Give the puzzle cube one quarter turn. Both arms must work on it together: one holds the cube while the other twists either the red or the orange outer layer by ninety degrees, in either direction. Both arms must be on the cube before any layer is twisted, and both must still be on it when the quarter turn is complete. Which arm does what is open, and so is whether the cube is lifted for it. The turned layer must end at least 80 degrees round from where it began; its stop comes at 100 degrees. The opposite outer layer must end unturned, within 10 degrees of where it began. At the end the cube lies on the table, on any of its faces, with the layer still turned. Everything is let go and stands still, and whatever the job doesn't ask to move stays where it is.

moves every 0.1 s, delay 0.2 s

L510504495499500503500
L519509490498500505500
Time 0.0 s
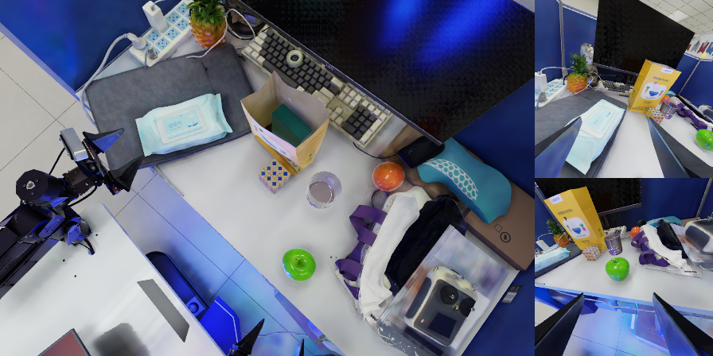C575 R507696222540524588587520455088 L426678318577498564561475425088

L535514484498498509500
L546516482499496512500
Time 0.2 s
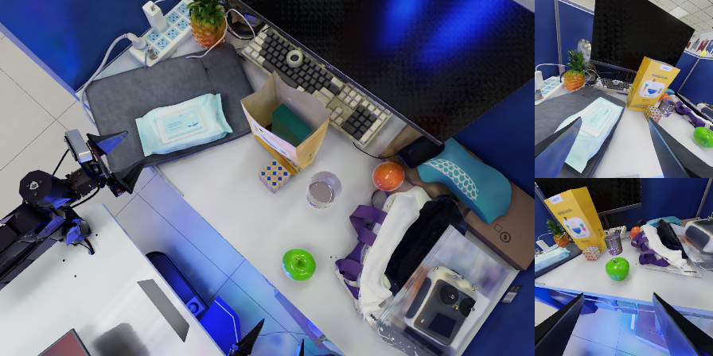C575 R507696222540524588587520455088 L429680316579502562560474424088

L553515481499495513500
L556509484499494510500
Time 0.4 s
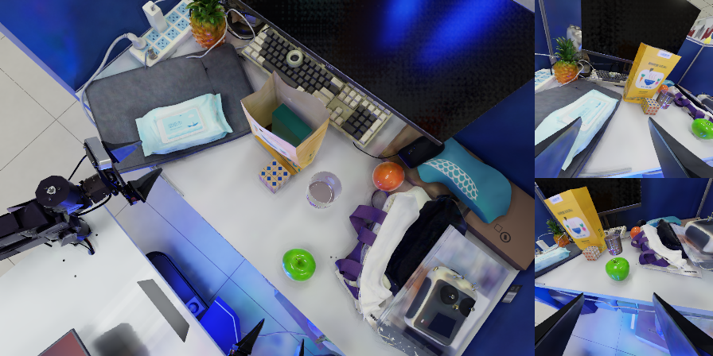C575 R507696222540524588587520455088 L437686311579512560561478424088

L560510485497495509500
L561514485496496510500
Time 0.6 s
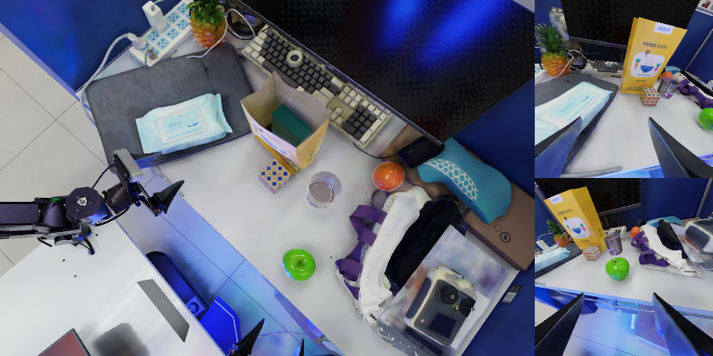C575 R507696222540524588587520455088 L447690307576522561564487425088

L562517486495497512500
L562521487495497514500
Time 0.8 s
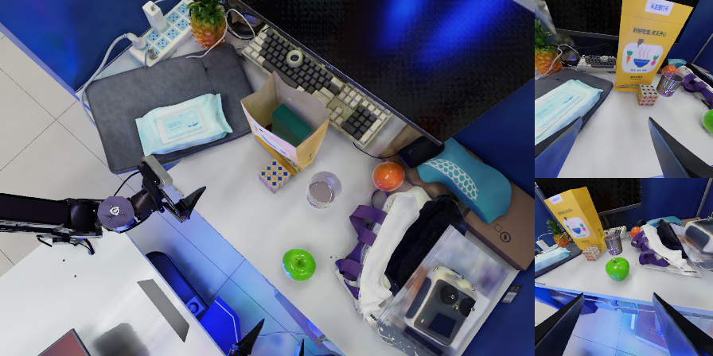C575 R507696222540524588587520455088 L459693304573529562567491426088

L557522489496497514500
L551522491496498514500
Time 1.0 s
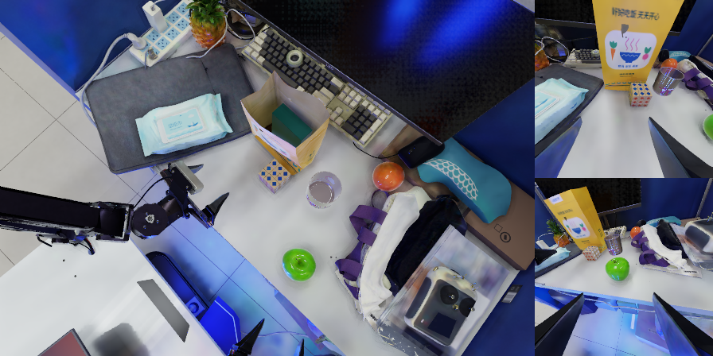C575 R507696222540524588587520455088 L472696302569537562569494427088

L536516495497498511500
L524511497498499508500
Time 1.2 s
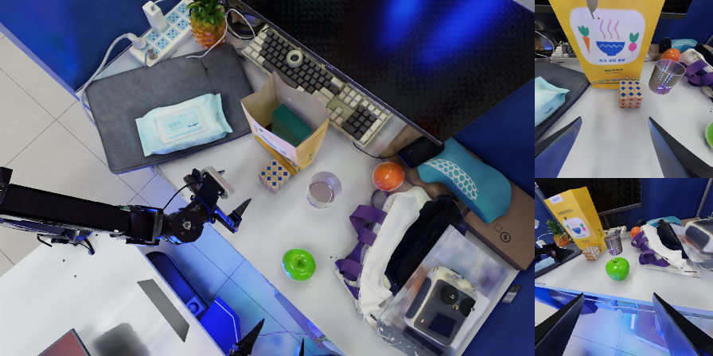C575 R507696222540524588587520455088 L483701300565544562570498428088

L511506498499499505500
L503502499
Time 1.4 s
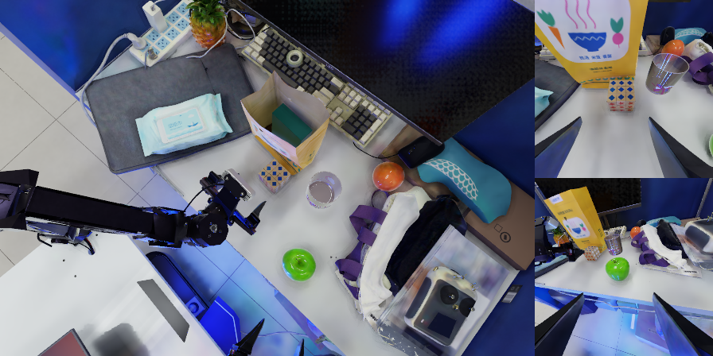C575 R507696222540524588587520455088 L490704299561549562571501429088

hold
hold
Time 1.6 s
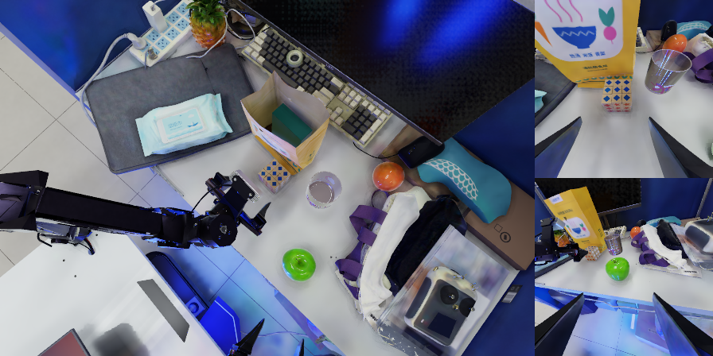C575 R507696222540524588587520455088 L492705299560551562571503429088

hold
L500498500
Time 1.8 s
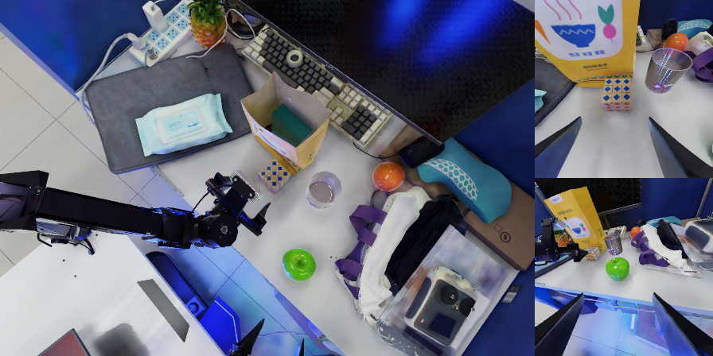C575 R507696222540524588587520455088 L492705299559552562571503429088

L500498500
L500498500
hold
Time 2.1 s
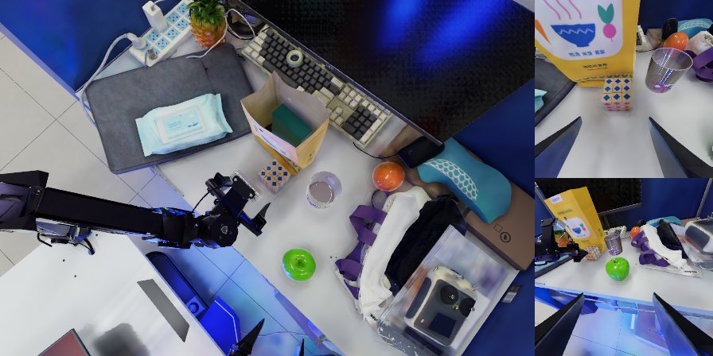C575 R507696222540524588587520455088 L492705298559552562571503429088

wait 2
L506507506
L511516512
L519524518
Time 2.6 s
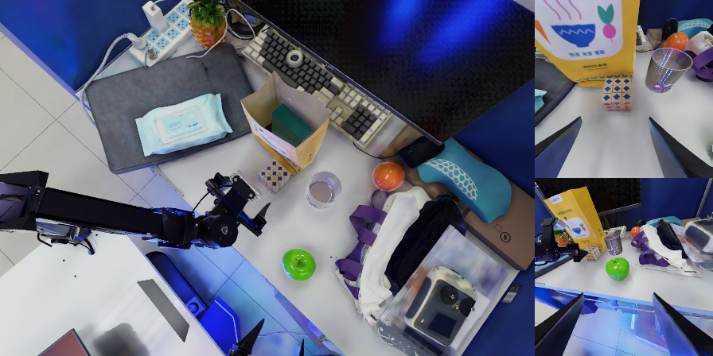C575 R507696222540524588587520455088 L492705298559552562571503430088

L522527522
L523522519
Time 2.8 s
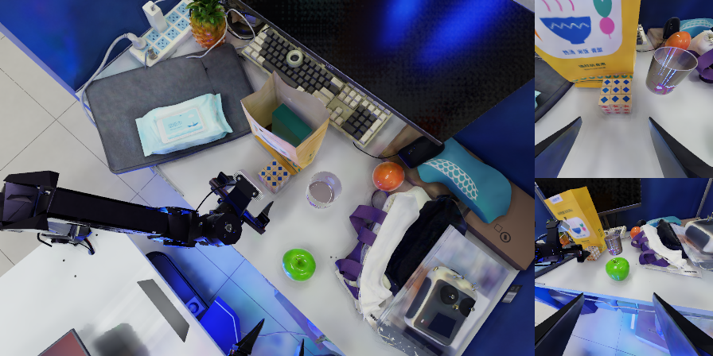C575 R507696222540524588587520455088 L494709301559552562572503430088

L520517515
L515510510
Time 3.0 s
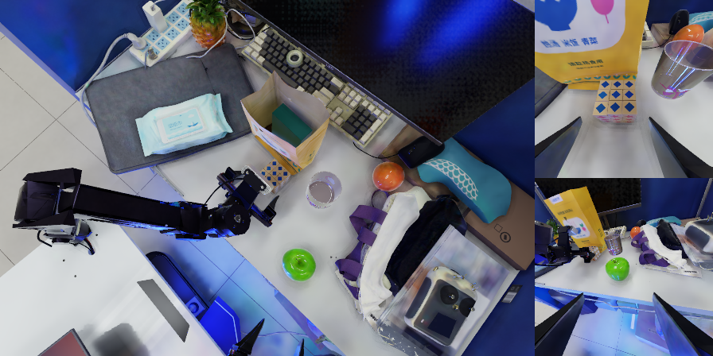C575 R507696222540524588587520455088 L498714305558552563572503431088

L511508506
L507505503499502499460
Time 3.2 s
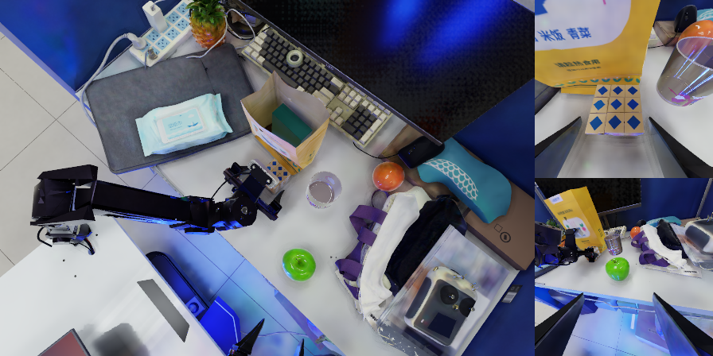C575 R507696222540524588587520455088 L501717309558552563572503431088

L504503501499502499460
L502502500500502500467
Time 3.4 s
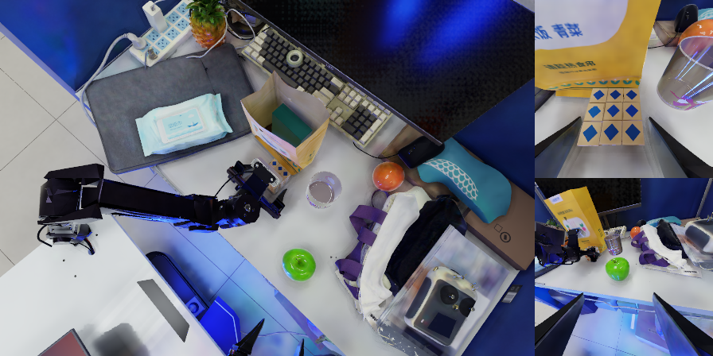C575 R507696222540524588587520455088 L502718310558552562572503431082

L502502499500501500486
R494496504499495499500 L502502500500501500486
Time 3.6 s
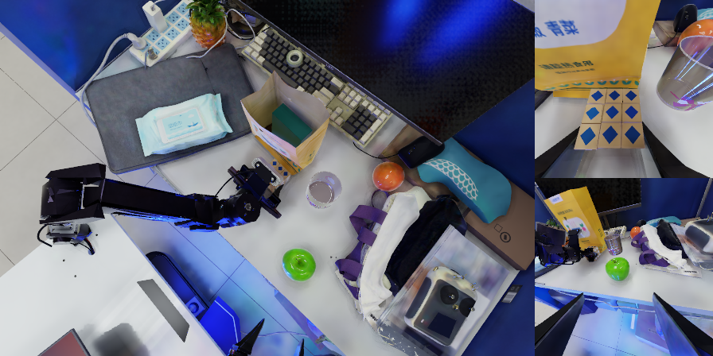C575 R507696222540524588587520455088 L503718310559552562572502430057

R487492507497489497500 L501502500500501500486
R477481514496480494500
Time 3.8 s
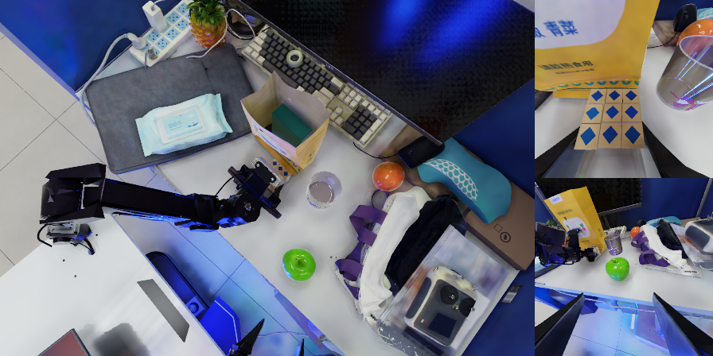C575 R507697222539525589587520456088 L503718310559552562571502430057

R469473519495474492500 L501502499
R467468523496470491500 L497498496
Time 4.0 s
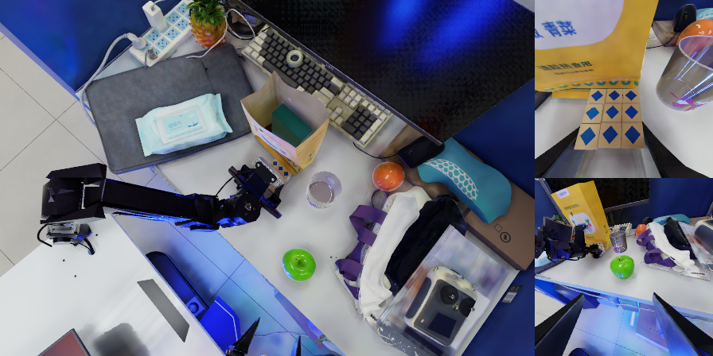C575 R504696224532527591591517463088 L503718310559552562571502430057

R467466524498469491500 L493495493
R471466525500469492500 L486487487499511499490
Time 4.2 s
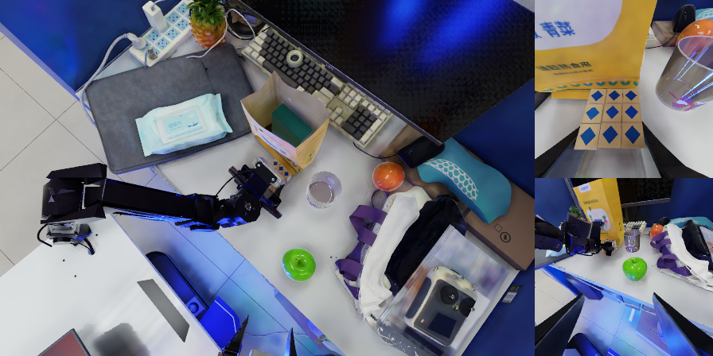C575 R498691227518530594597513477088 L503718310560552562571502430057

R474467526501470493500 L483479482500522497490
R479468529503472494500 L485471480500532494490
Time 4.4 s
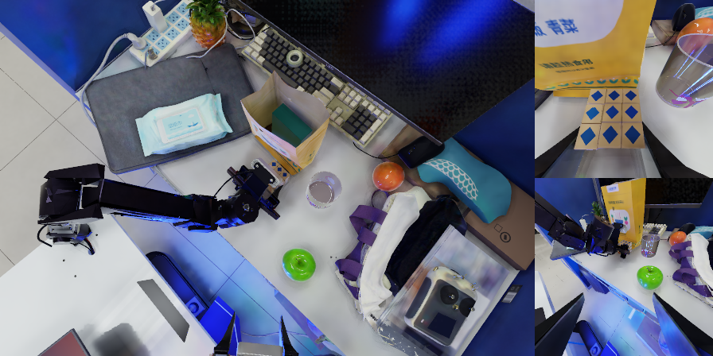C575 R492686232501532595600508496088 L501718308560553560569502428057

R482469531504473495500 L487466481501537492490
R489473535505474496500 L487465480501540492490
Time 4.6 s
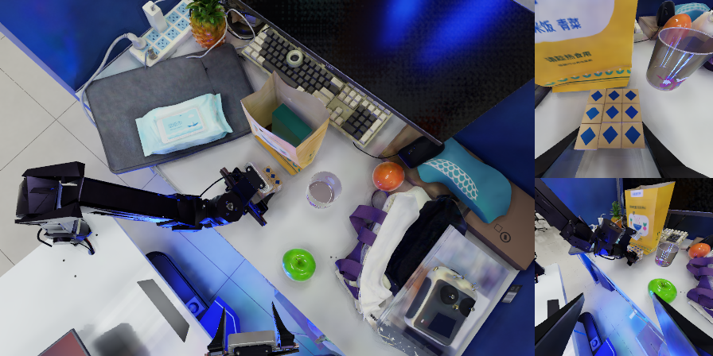C575 R488680237484532593599506515088 L497715304569553548557500418057

R493477537506475497500 L487466477502542492490
R499484540506476499500 L486466476502543492490
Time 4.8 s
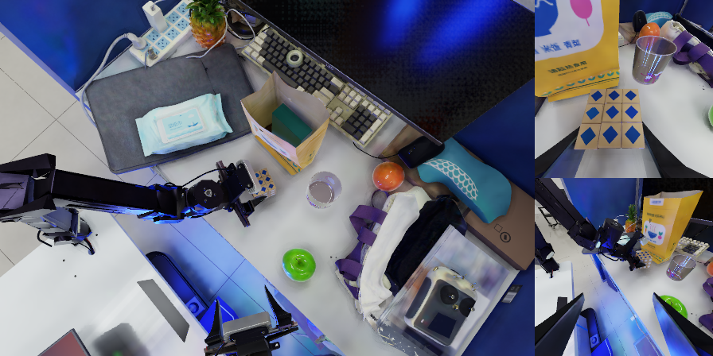C575 R485676243470532590595504531088 L494710301580551531537497407057

R502489542507477500500 L483468476501543493490
R508498545507479501500 L481469476501543494490
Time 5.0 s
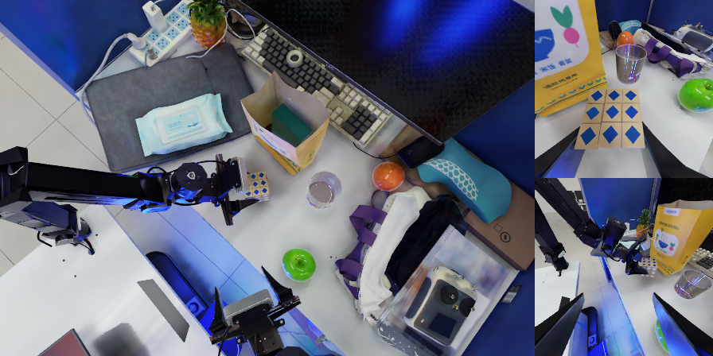C575 R485673251457530585589503545088 L491704298588547509513495401057

R511505546507480502500 L481468476501543494490
R513512540506484503500 L481468477501541494490
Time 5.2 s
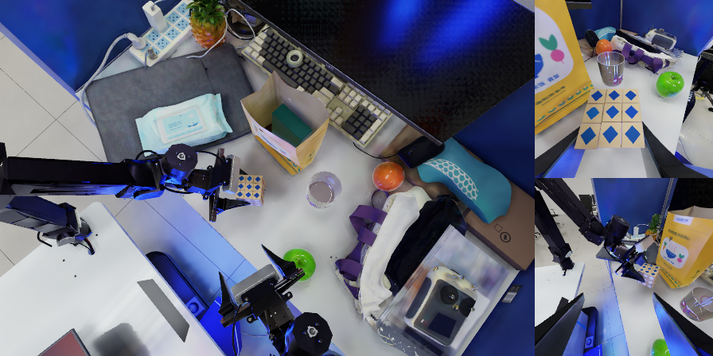C575 R486672260445527579582503556088 L488699295589544487488494401057

R512515534506486503500 L481471478500539494490
R508512523505490503500 L484480482499530496490
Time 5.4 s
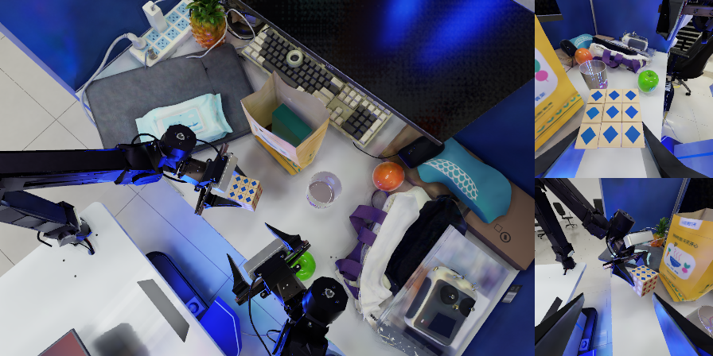C575 R488674269436524573576503565088 L486693292584541465464495407057

R506509515504493502500 L486488485498522498490
R502501506503496501500 L490493489498512498490
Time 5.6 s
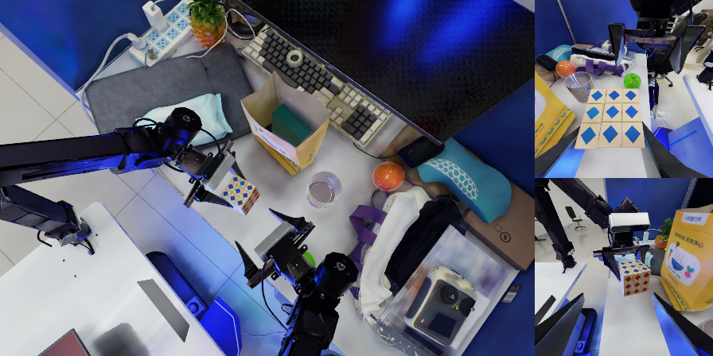C575 R491678275430521569571503571088 L483688290576538448445497417057

R501498502502498500500 L494494492498507498490
R499496499 L497495495498503498490
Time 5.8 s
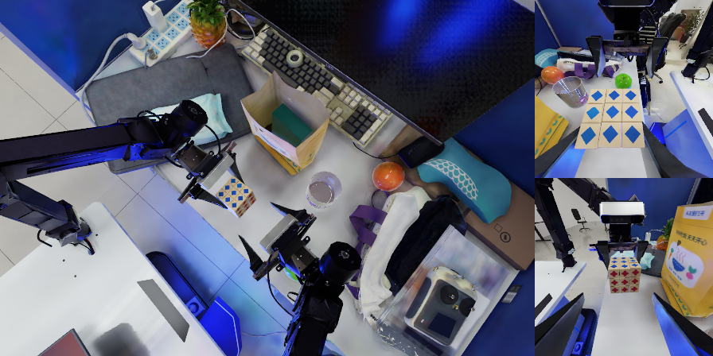C575 R491680278428520567568503573088 L482686288571538440436497423057

R499496499 L498495496498503499490
R499497499 L498495496498502499490
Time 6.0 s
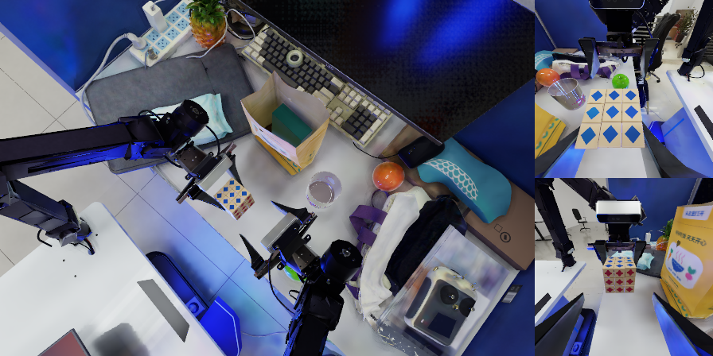C575 R492680278428519567568502573088 L481686288569537439434498425057

R499497499 L498495496498502499490
R499498499 L499496497
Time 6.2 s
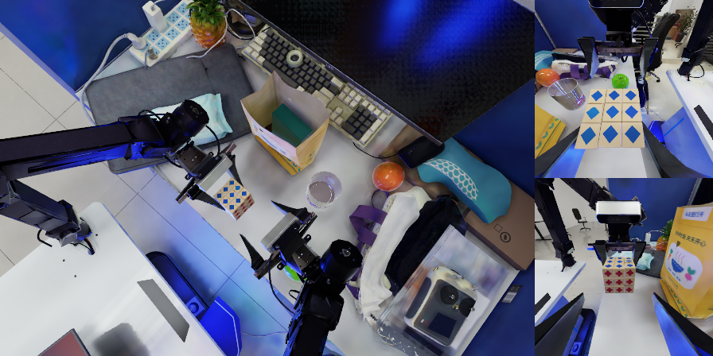C575 R492680278428519566568502573088 L481686288569537438434498425057

L499496498
L499498498
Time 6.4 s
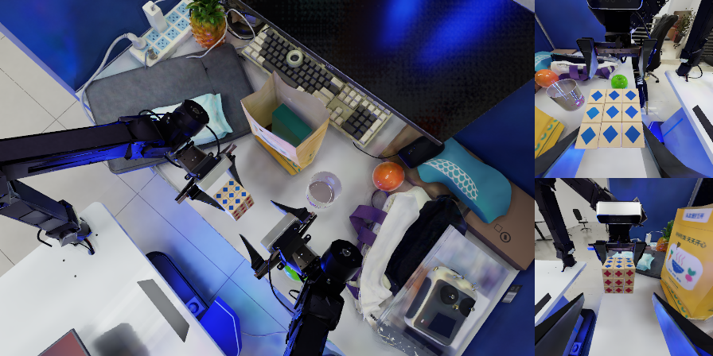C575 R491680278427519566568502574088 L481686287569537437433498425057

L500498499
hold
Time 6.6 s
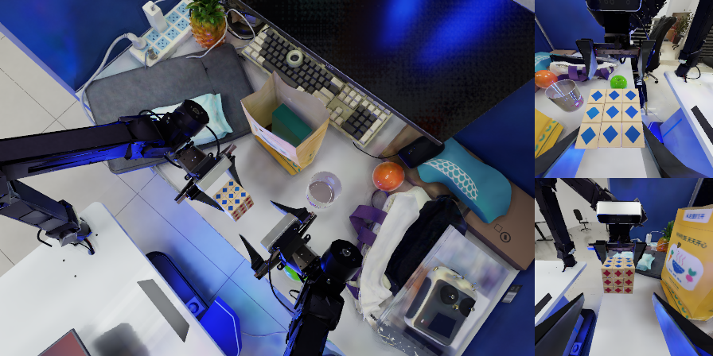C575 R491680278427519566567502574088 L481686287569536437433497426057

hold
hold
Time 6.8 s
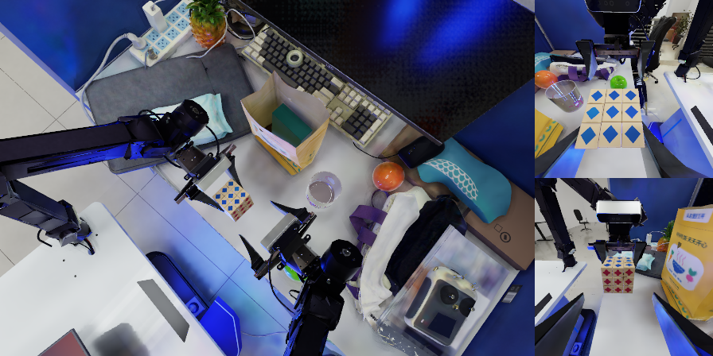C575 R491680278427519566567502574088 L481685287569536437433497426057

R494502505
R487506510499502500500
R481509516499503500500
R479511520498504501500
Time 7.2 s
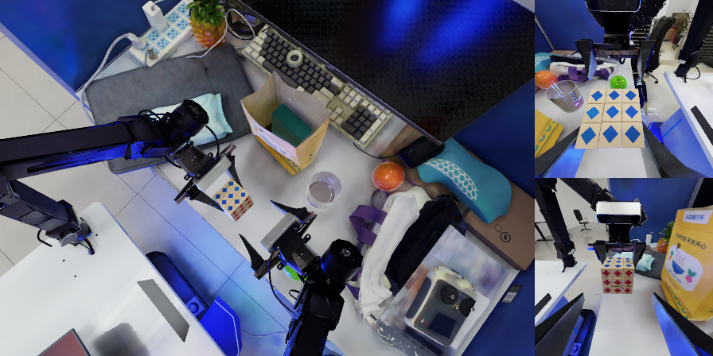C575 R491680278427518566567501574088 L481685287569536437433497426057

R485508518498504501500
R491507514498503500500
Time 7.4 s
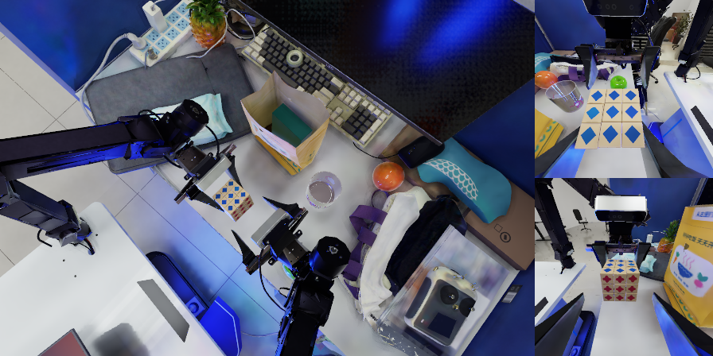C575 R486681281428518566568502573088 L481685287569536437433497426057

R496505508499502500460
R500503504500502500460
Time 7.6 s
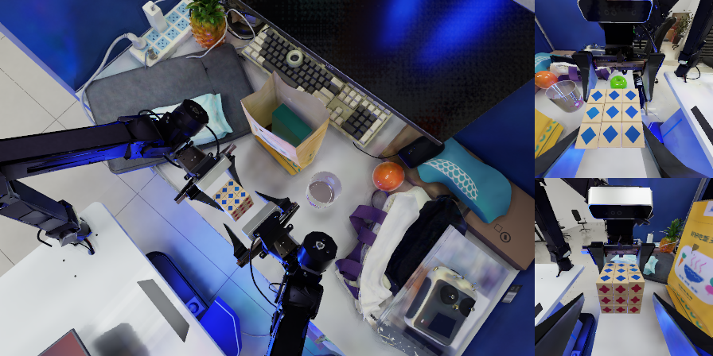C575 R482682284428519567568503573088 L481685287569536437433497426057

R501502503500502500467
R500503502499501500486
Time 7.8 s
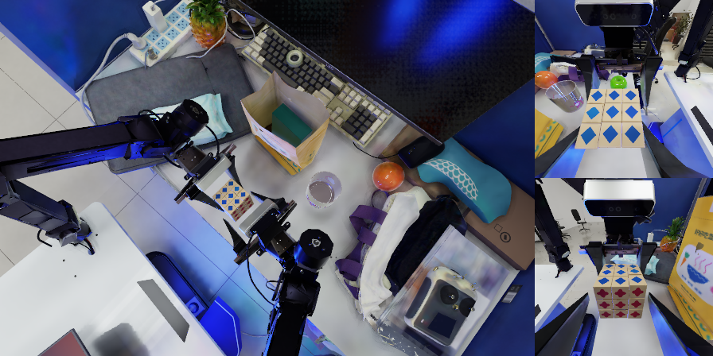C575 R482683285428519567569503573066 L481685287569536437433497426057

R500503501499501500486
R501503501499501500486
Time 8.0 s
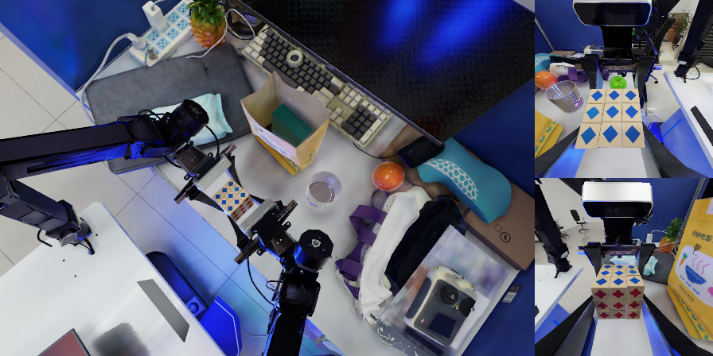C575 R482682285429519567569503572056 L481685287568536436433497426057

R501503501508499491490
R501503501517496482490
R501503501531493469490
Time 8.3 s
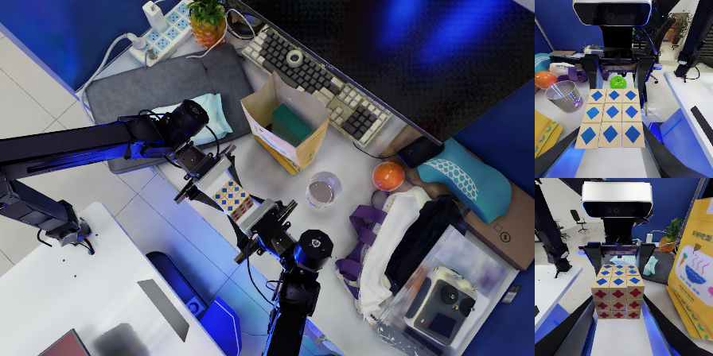C575 R482682285429519567569501572056 L481685287568536436433497426057

R501503501539491461490
R501502501544489456490
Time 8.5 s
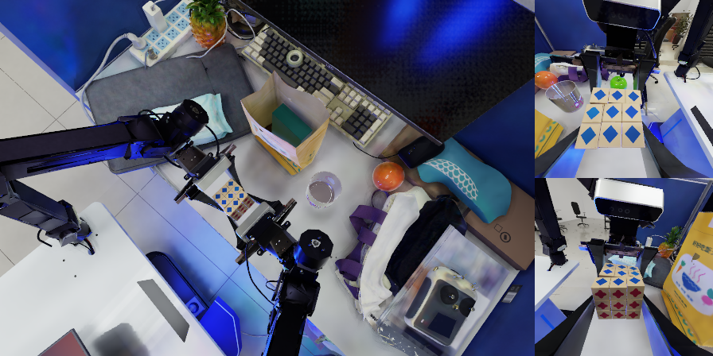C575 R482682285429519567566484574056 L481685287569536437433497426057

R501502501546489454490
R501502501545489455490
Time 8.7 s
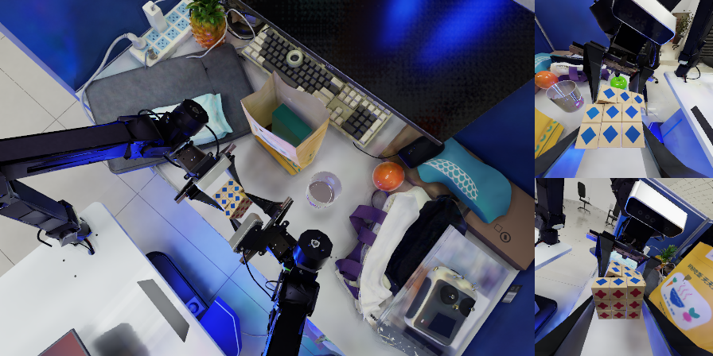C575 R482682285429519567553451570056 L481685287569536437433498426057

R501502501544489456490
R501502501535492465490
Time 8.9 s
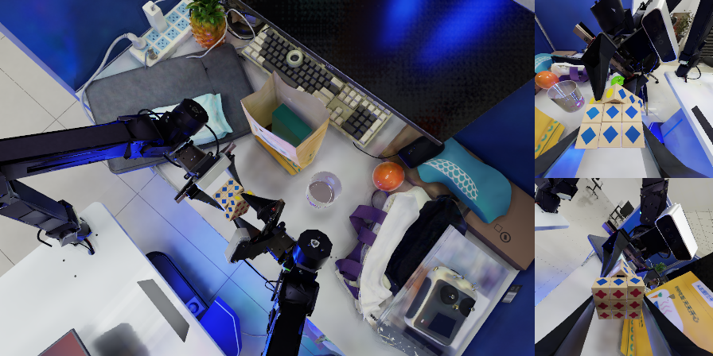C575 R482683285429519567531422554056 L481685287569536437433498426057

R501502501526494474490
R501501501514497485490
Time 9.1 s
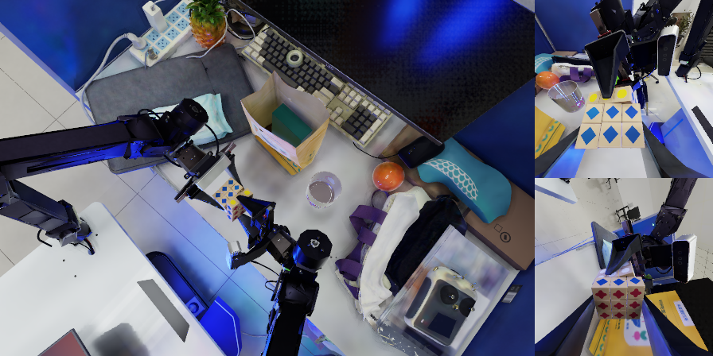C575 R482683285428519567506406533056 L481685288569536437433498426057

R501501501507499493490
R501501501502500498490
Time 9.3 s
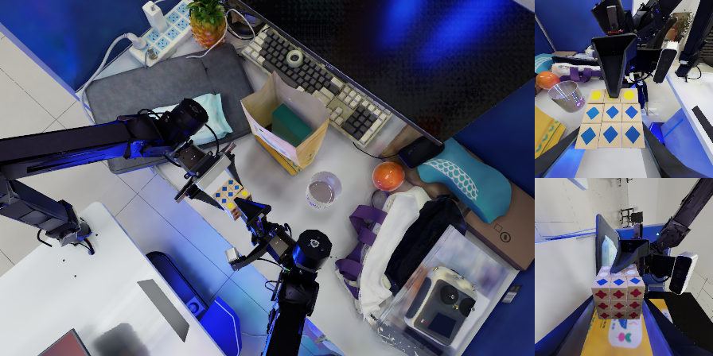C575 R482683285429519567492402519056 L481685288569536437433498426057

hold
hold
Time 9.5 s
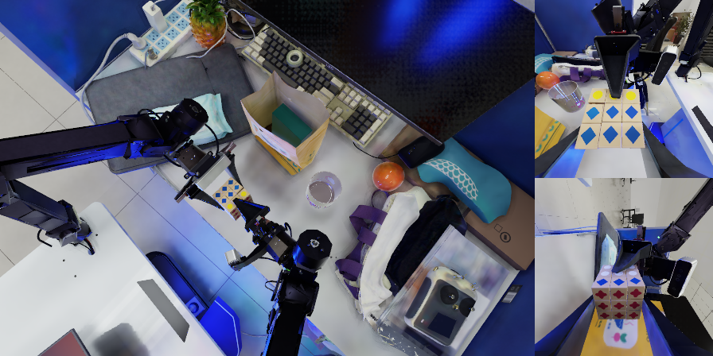C575 R482683285428519567489402516056 L481685288569536437433498426057

hold
hold
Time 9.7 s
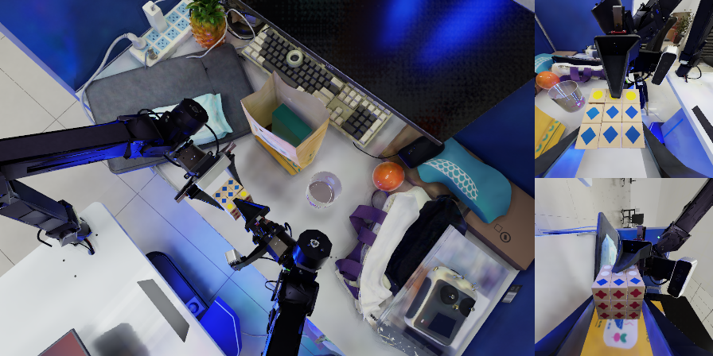C575 R482683285428519567489402516056 L481685288569536437433498426057

R501501500500501499532
R501501500500501499532
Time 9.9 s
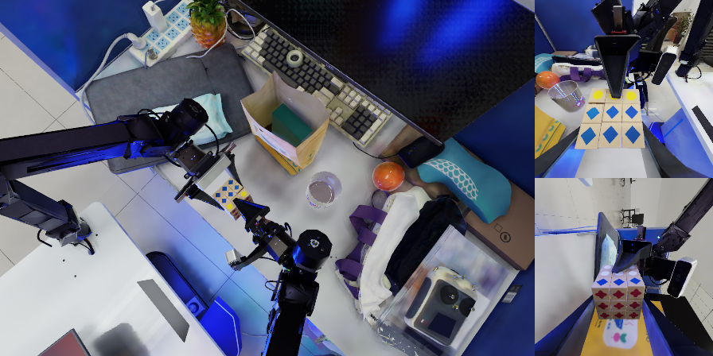C575 R482683285428519567489402516056 L481685288569536437433498426057

R500500499500500500524
R499499498500499501506
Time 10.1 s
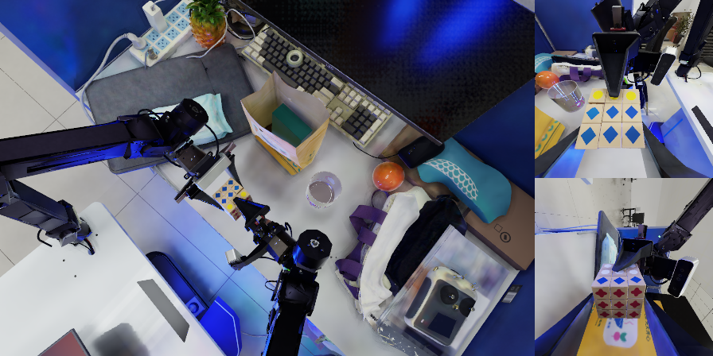C575 R482683285429519568488402516072 L481685287569536437433498426057

R507497491
R515495483
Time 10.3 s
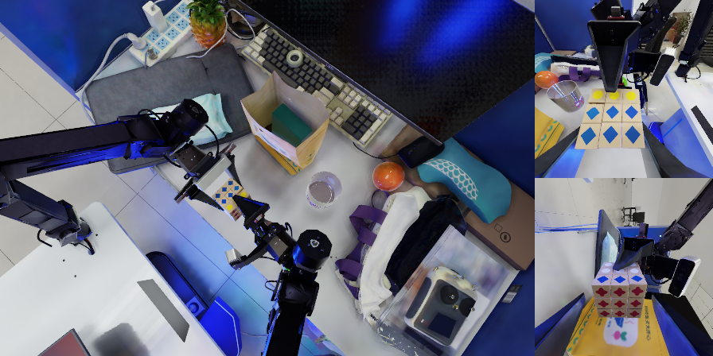C575 R482684286430520568488402516086 L481685287569536437433498426057

R524492474
R526490470
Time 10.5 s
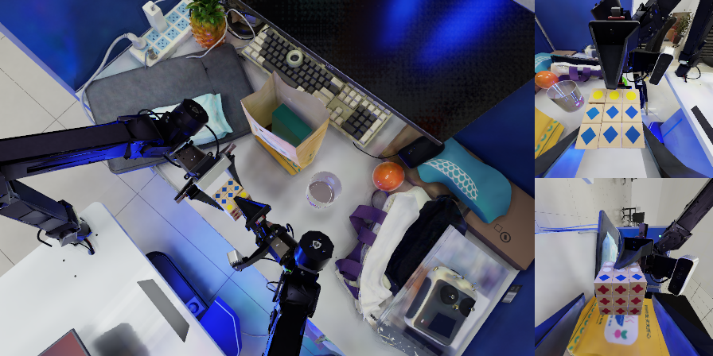C575 R484683284430519568488402516086 L481685287569536437433498426057

R520493474 L500511501501500501490
R513495481 L500522501503500503490
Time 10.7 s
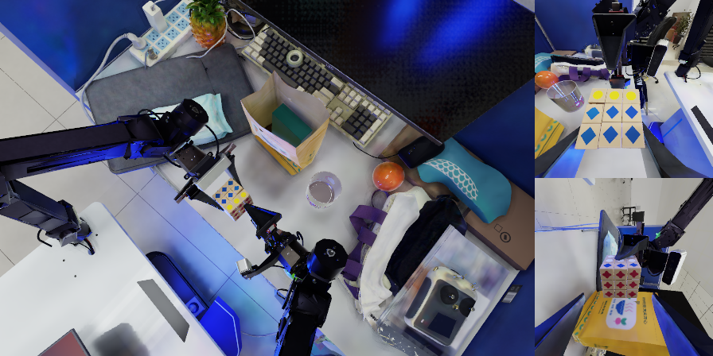C575 R489682280430519569488402515086 L481685287569536437433498426057

R505496490 L500540501505500506490
R499496495 L500551502507500507490
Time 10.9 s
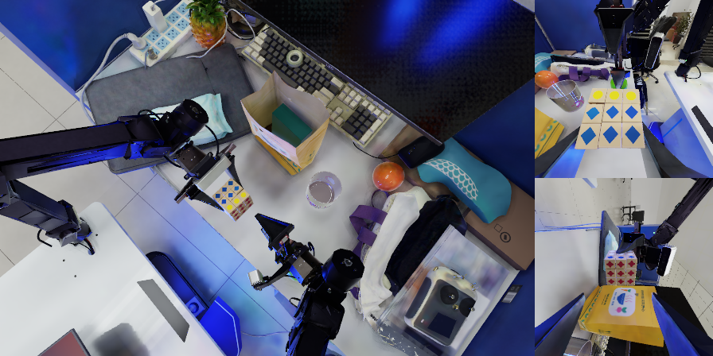C575 R494681275430519569489402516086 L480687287569537437433497426057

R498497498 L499554502508500507490
R498497498 L500550502509500507490
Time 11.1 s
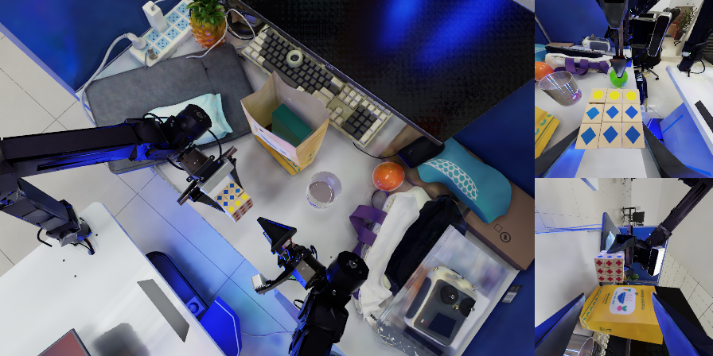C575 R495681274430520568488402516086 L480694287567541438433496426057

R498497498 L501541501507500504490
R498497498 L501535501504500502490
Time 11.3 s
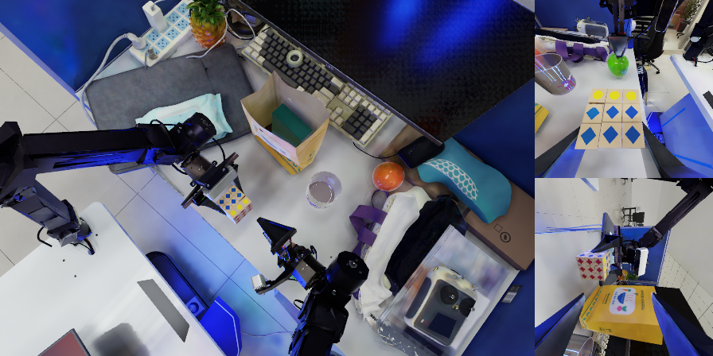C575 R495681274430520568488402516086 L480704288565547440433496425057

R499497499 L500525501
L500517501
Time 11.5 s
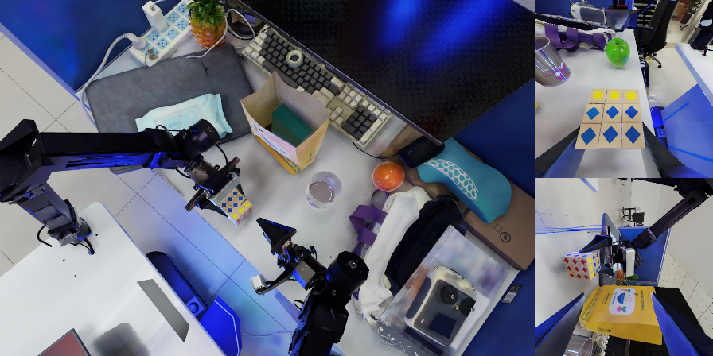C575 R494680274429519568488402516086 L480711288563551441433497425057

L501509501
L501505501
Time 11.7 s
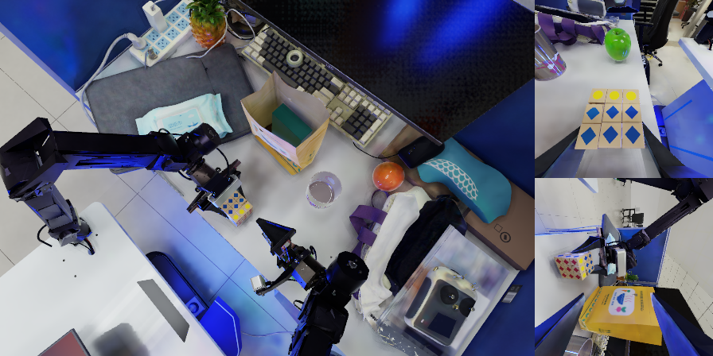C575 R494680273429519568489402516086 L479715288563552442434497425057

L500503500
L499503500
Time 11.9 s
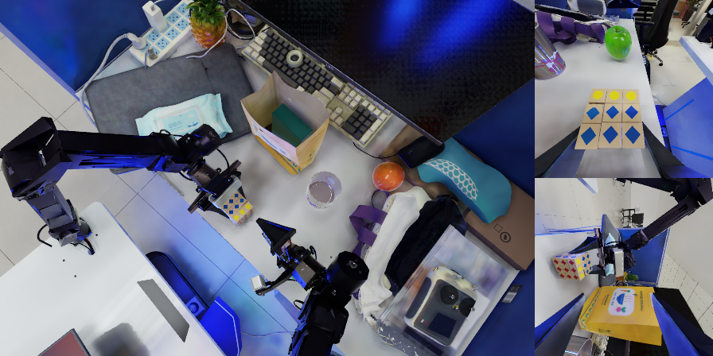C575 R494680273429519568489402516086 L480716288563551442433497425057

L499503500
L499502500
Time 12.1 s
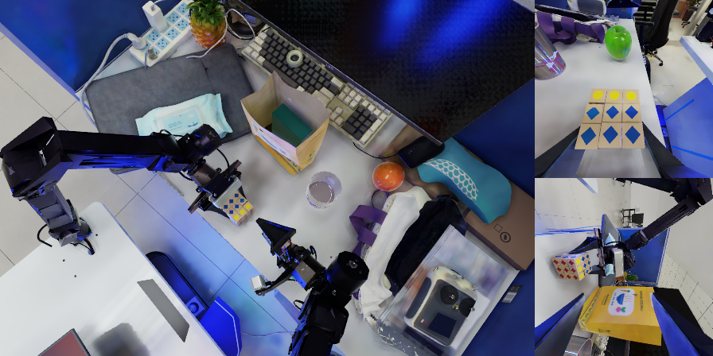C575 R494680273429519568489402516086 L480716288563551442433498425057

hold
hold
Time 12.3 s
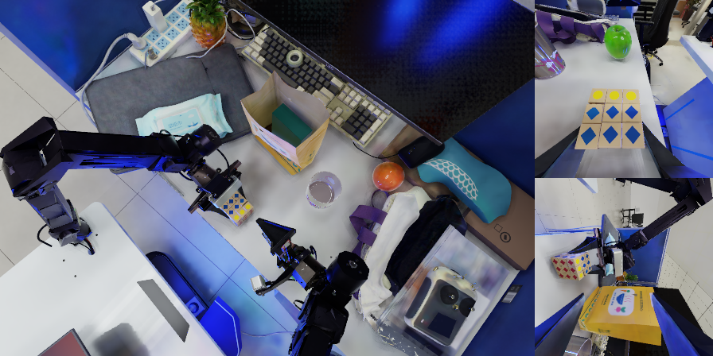C575 R494680273429519568489402515086 L480717288563552442433498425057

hold
L500501500500500500532
L500500500500500500532
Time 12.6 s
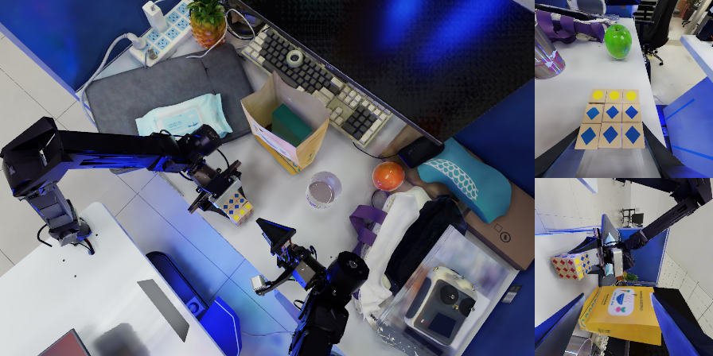C575 R494680273429519568489402515086 L480717288563552442433498425057

L500500500500500500523
L500500500500500500505
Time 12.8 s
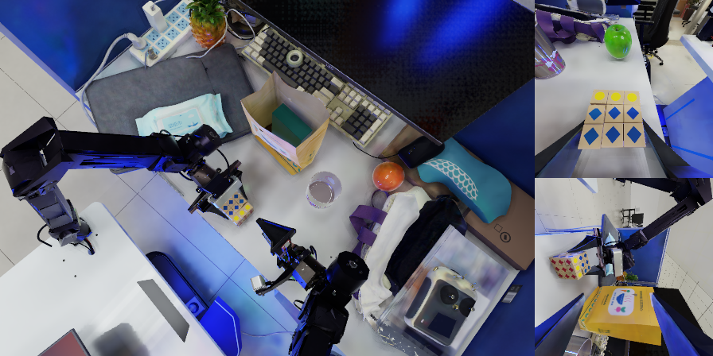C575 R494680273429519568489402515086 L480717288563552442433498425073

L495495504
L490489509
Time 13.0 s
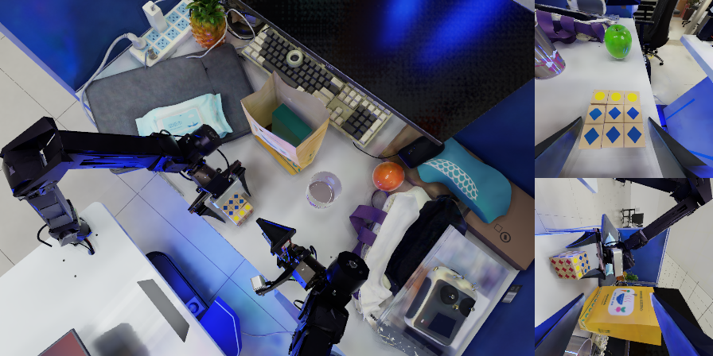C575 R494680273429519568489402515086 L480717288563552442433498425086

L483480514
L479472518
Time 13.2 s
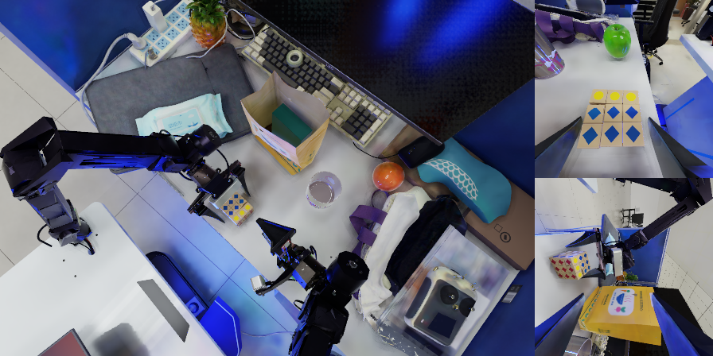C575 R494680273429519568489402515086 L479717288563552442433498426087

L477470518
L476471517
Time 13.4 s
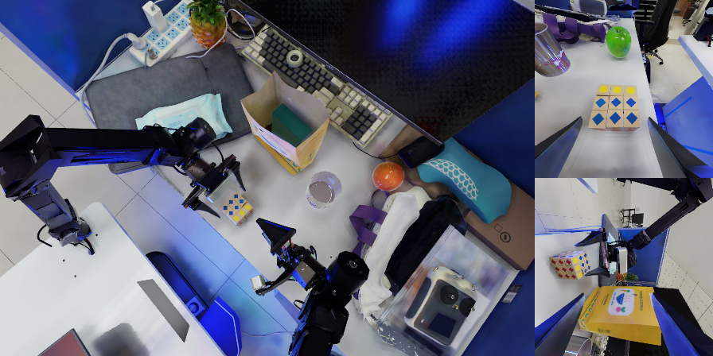C575 R494680273429519568489402515086 L476713292563552443434498425087

L480478512
L484482508
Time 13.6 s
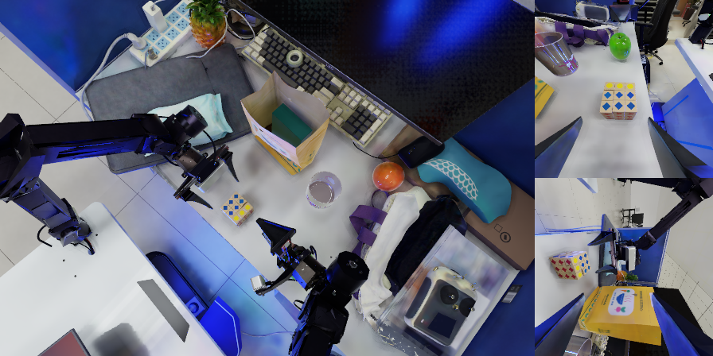C575 R494680273429519568489402515086 L472708296564552443434499425087

L492490503
L497493499
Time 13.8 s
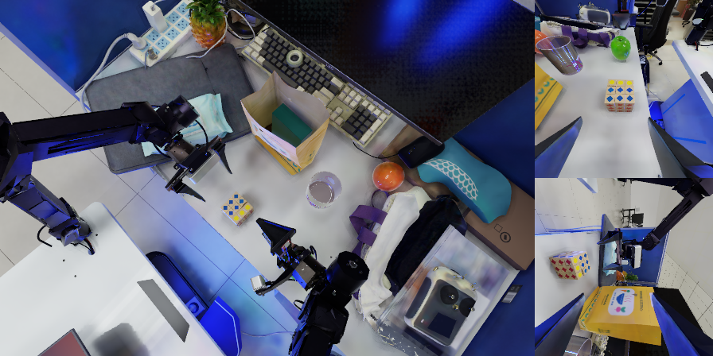C575 R494680273429519568489402515086 L468704299564552443434498425087

L499496498
L500496498
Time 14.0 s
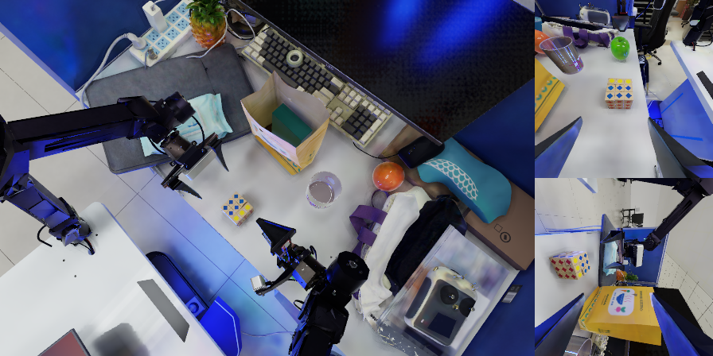C575 R494680273429519568489402515086 L467703300563552443434498425087

L500496498
L500496498
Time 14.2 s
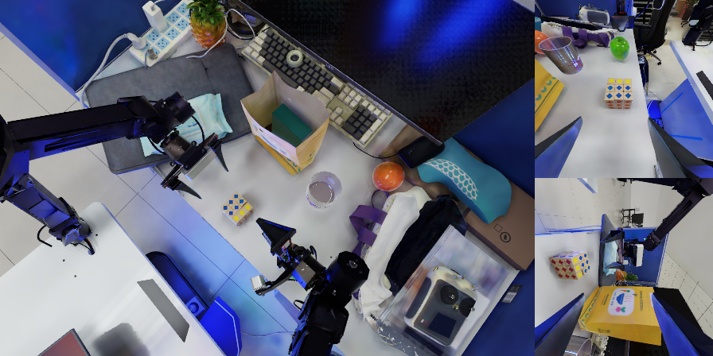C575 R494680273429519568489402515086 L467703300563552443433498425087

L500496499
L500498499
hold
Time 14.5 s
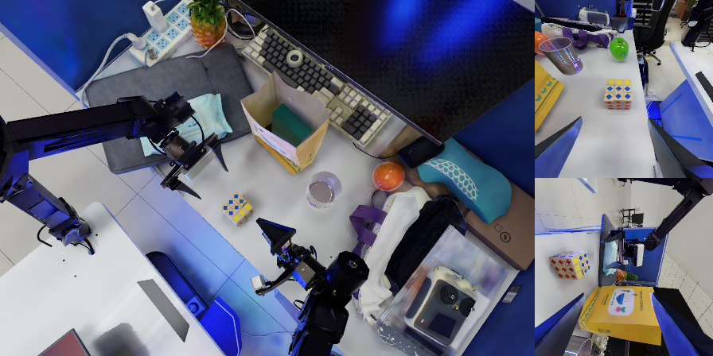C575 R494680273429519568489402515086 L467702300563552442433498425087

hold
hold
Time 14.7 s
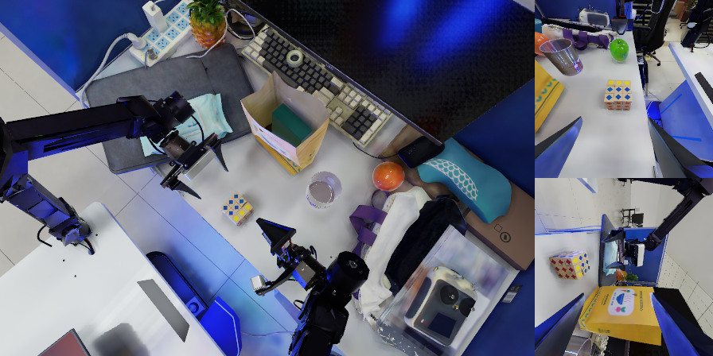C575 R494680273429519568489402515086 L467702300563551442433498425087

hold
hold
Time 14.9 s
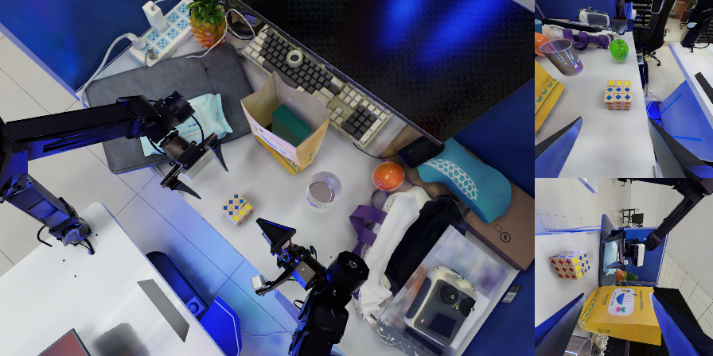C575 R494680273429519568489402515086 L467702300563551442433498426087

hold
hold
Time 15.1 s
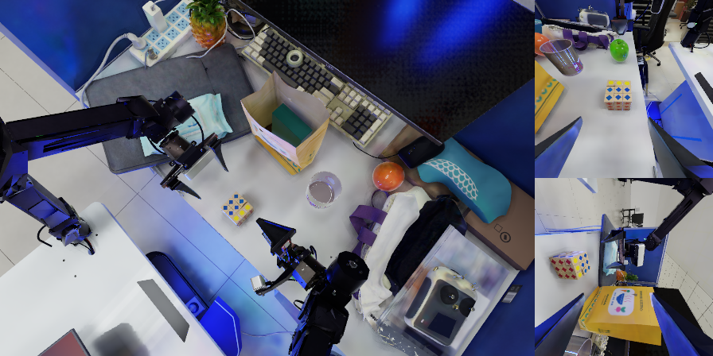C575 R494680273429519568489402515086 L467702300563551442433498426087

hold
hold
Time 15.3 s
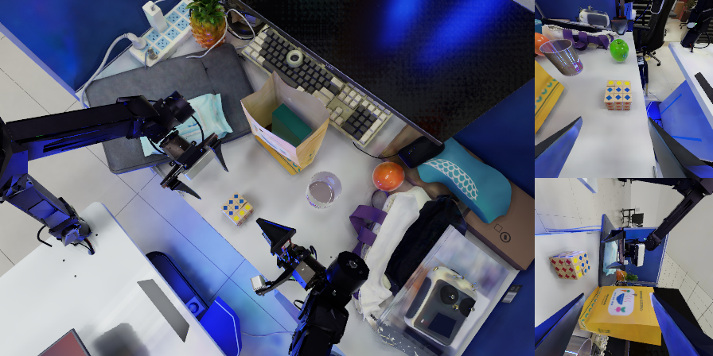C575 R494680273429519568489402515086 L467702299563551442433498426087

hold
hold
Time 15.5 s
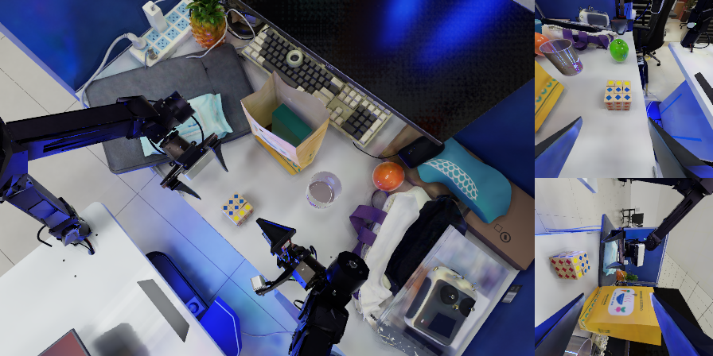C575 R494680273429519568489402515086 L467702299563551442433498426087

hold
hold
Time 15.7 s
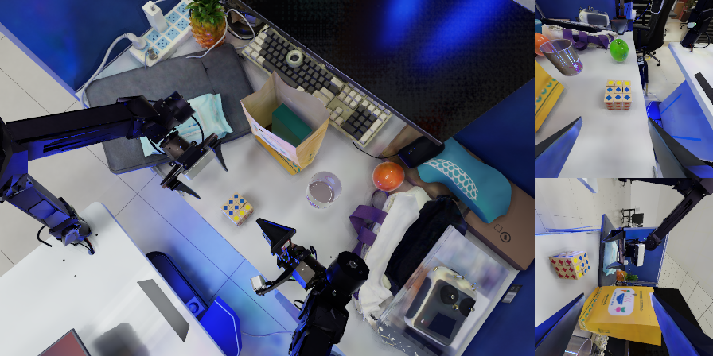C575 R494680273429519568489402515086 L467702299563551442433498426087

hold
hold
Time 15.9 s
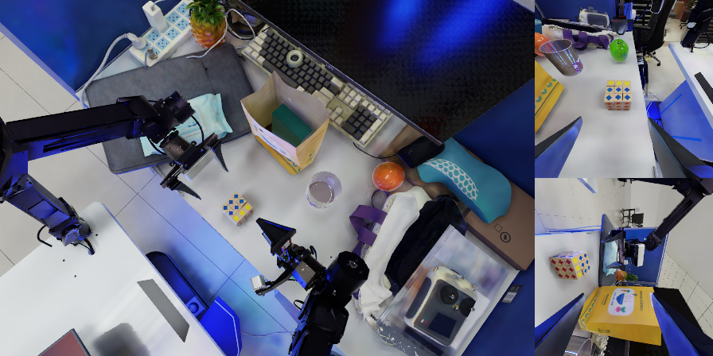C575 R494680273429519568489402515086 L467702299563551442433498426087

done
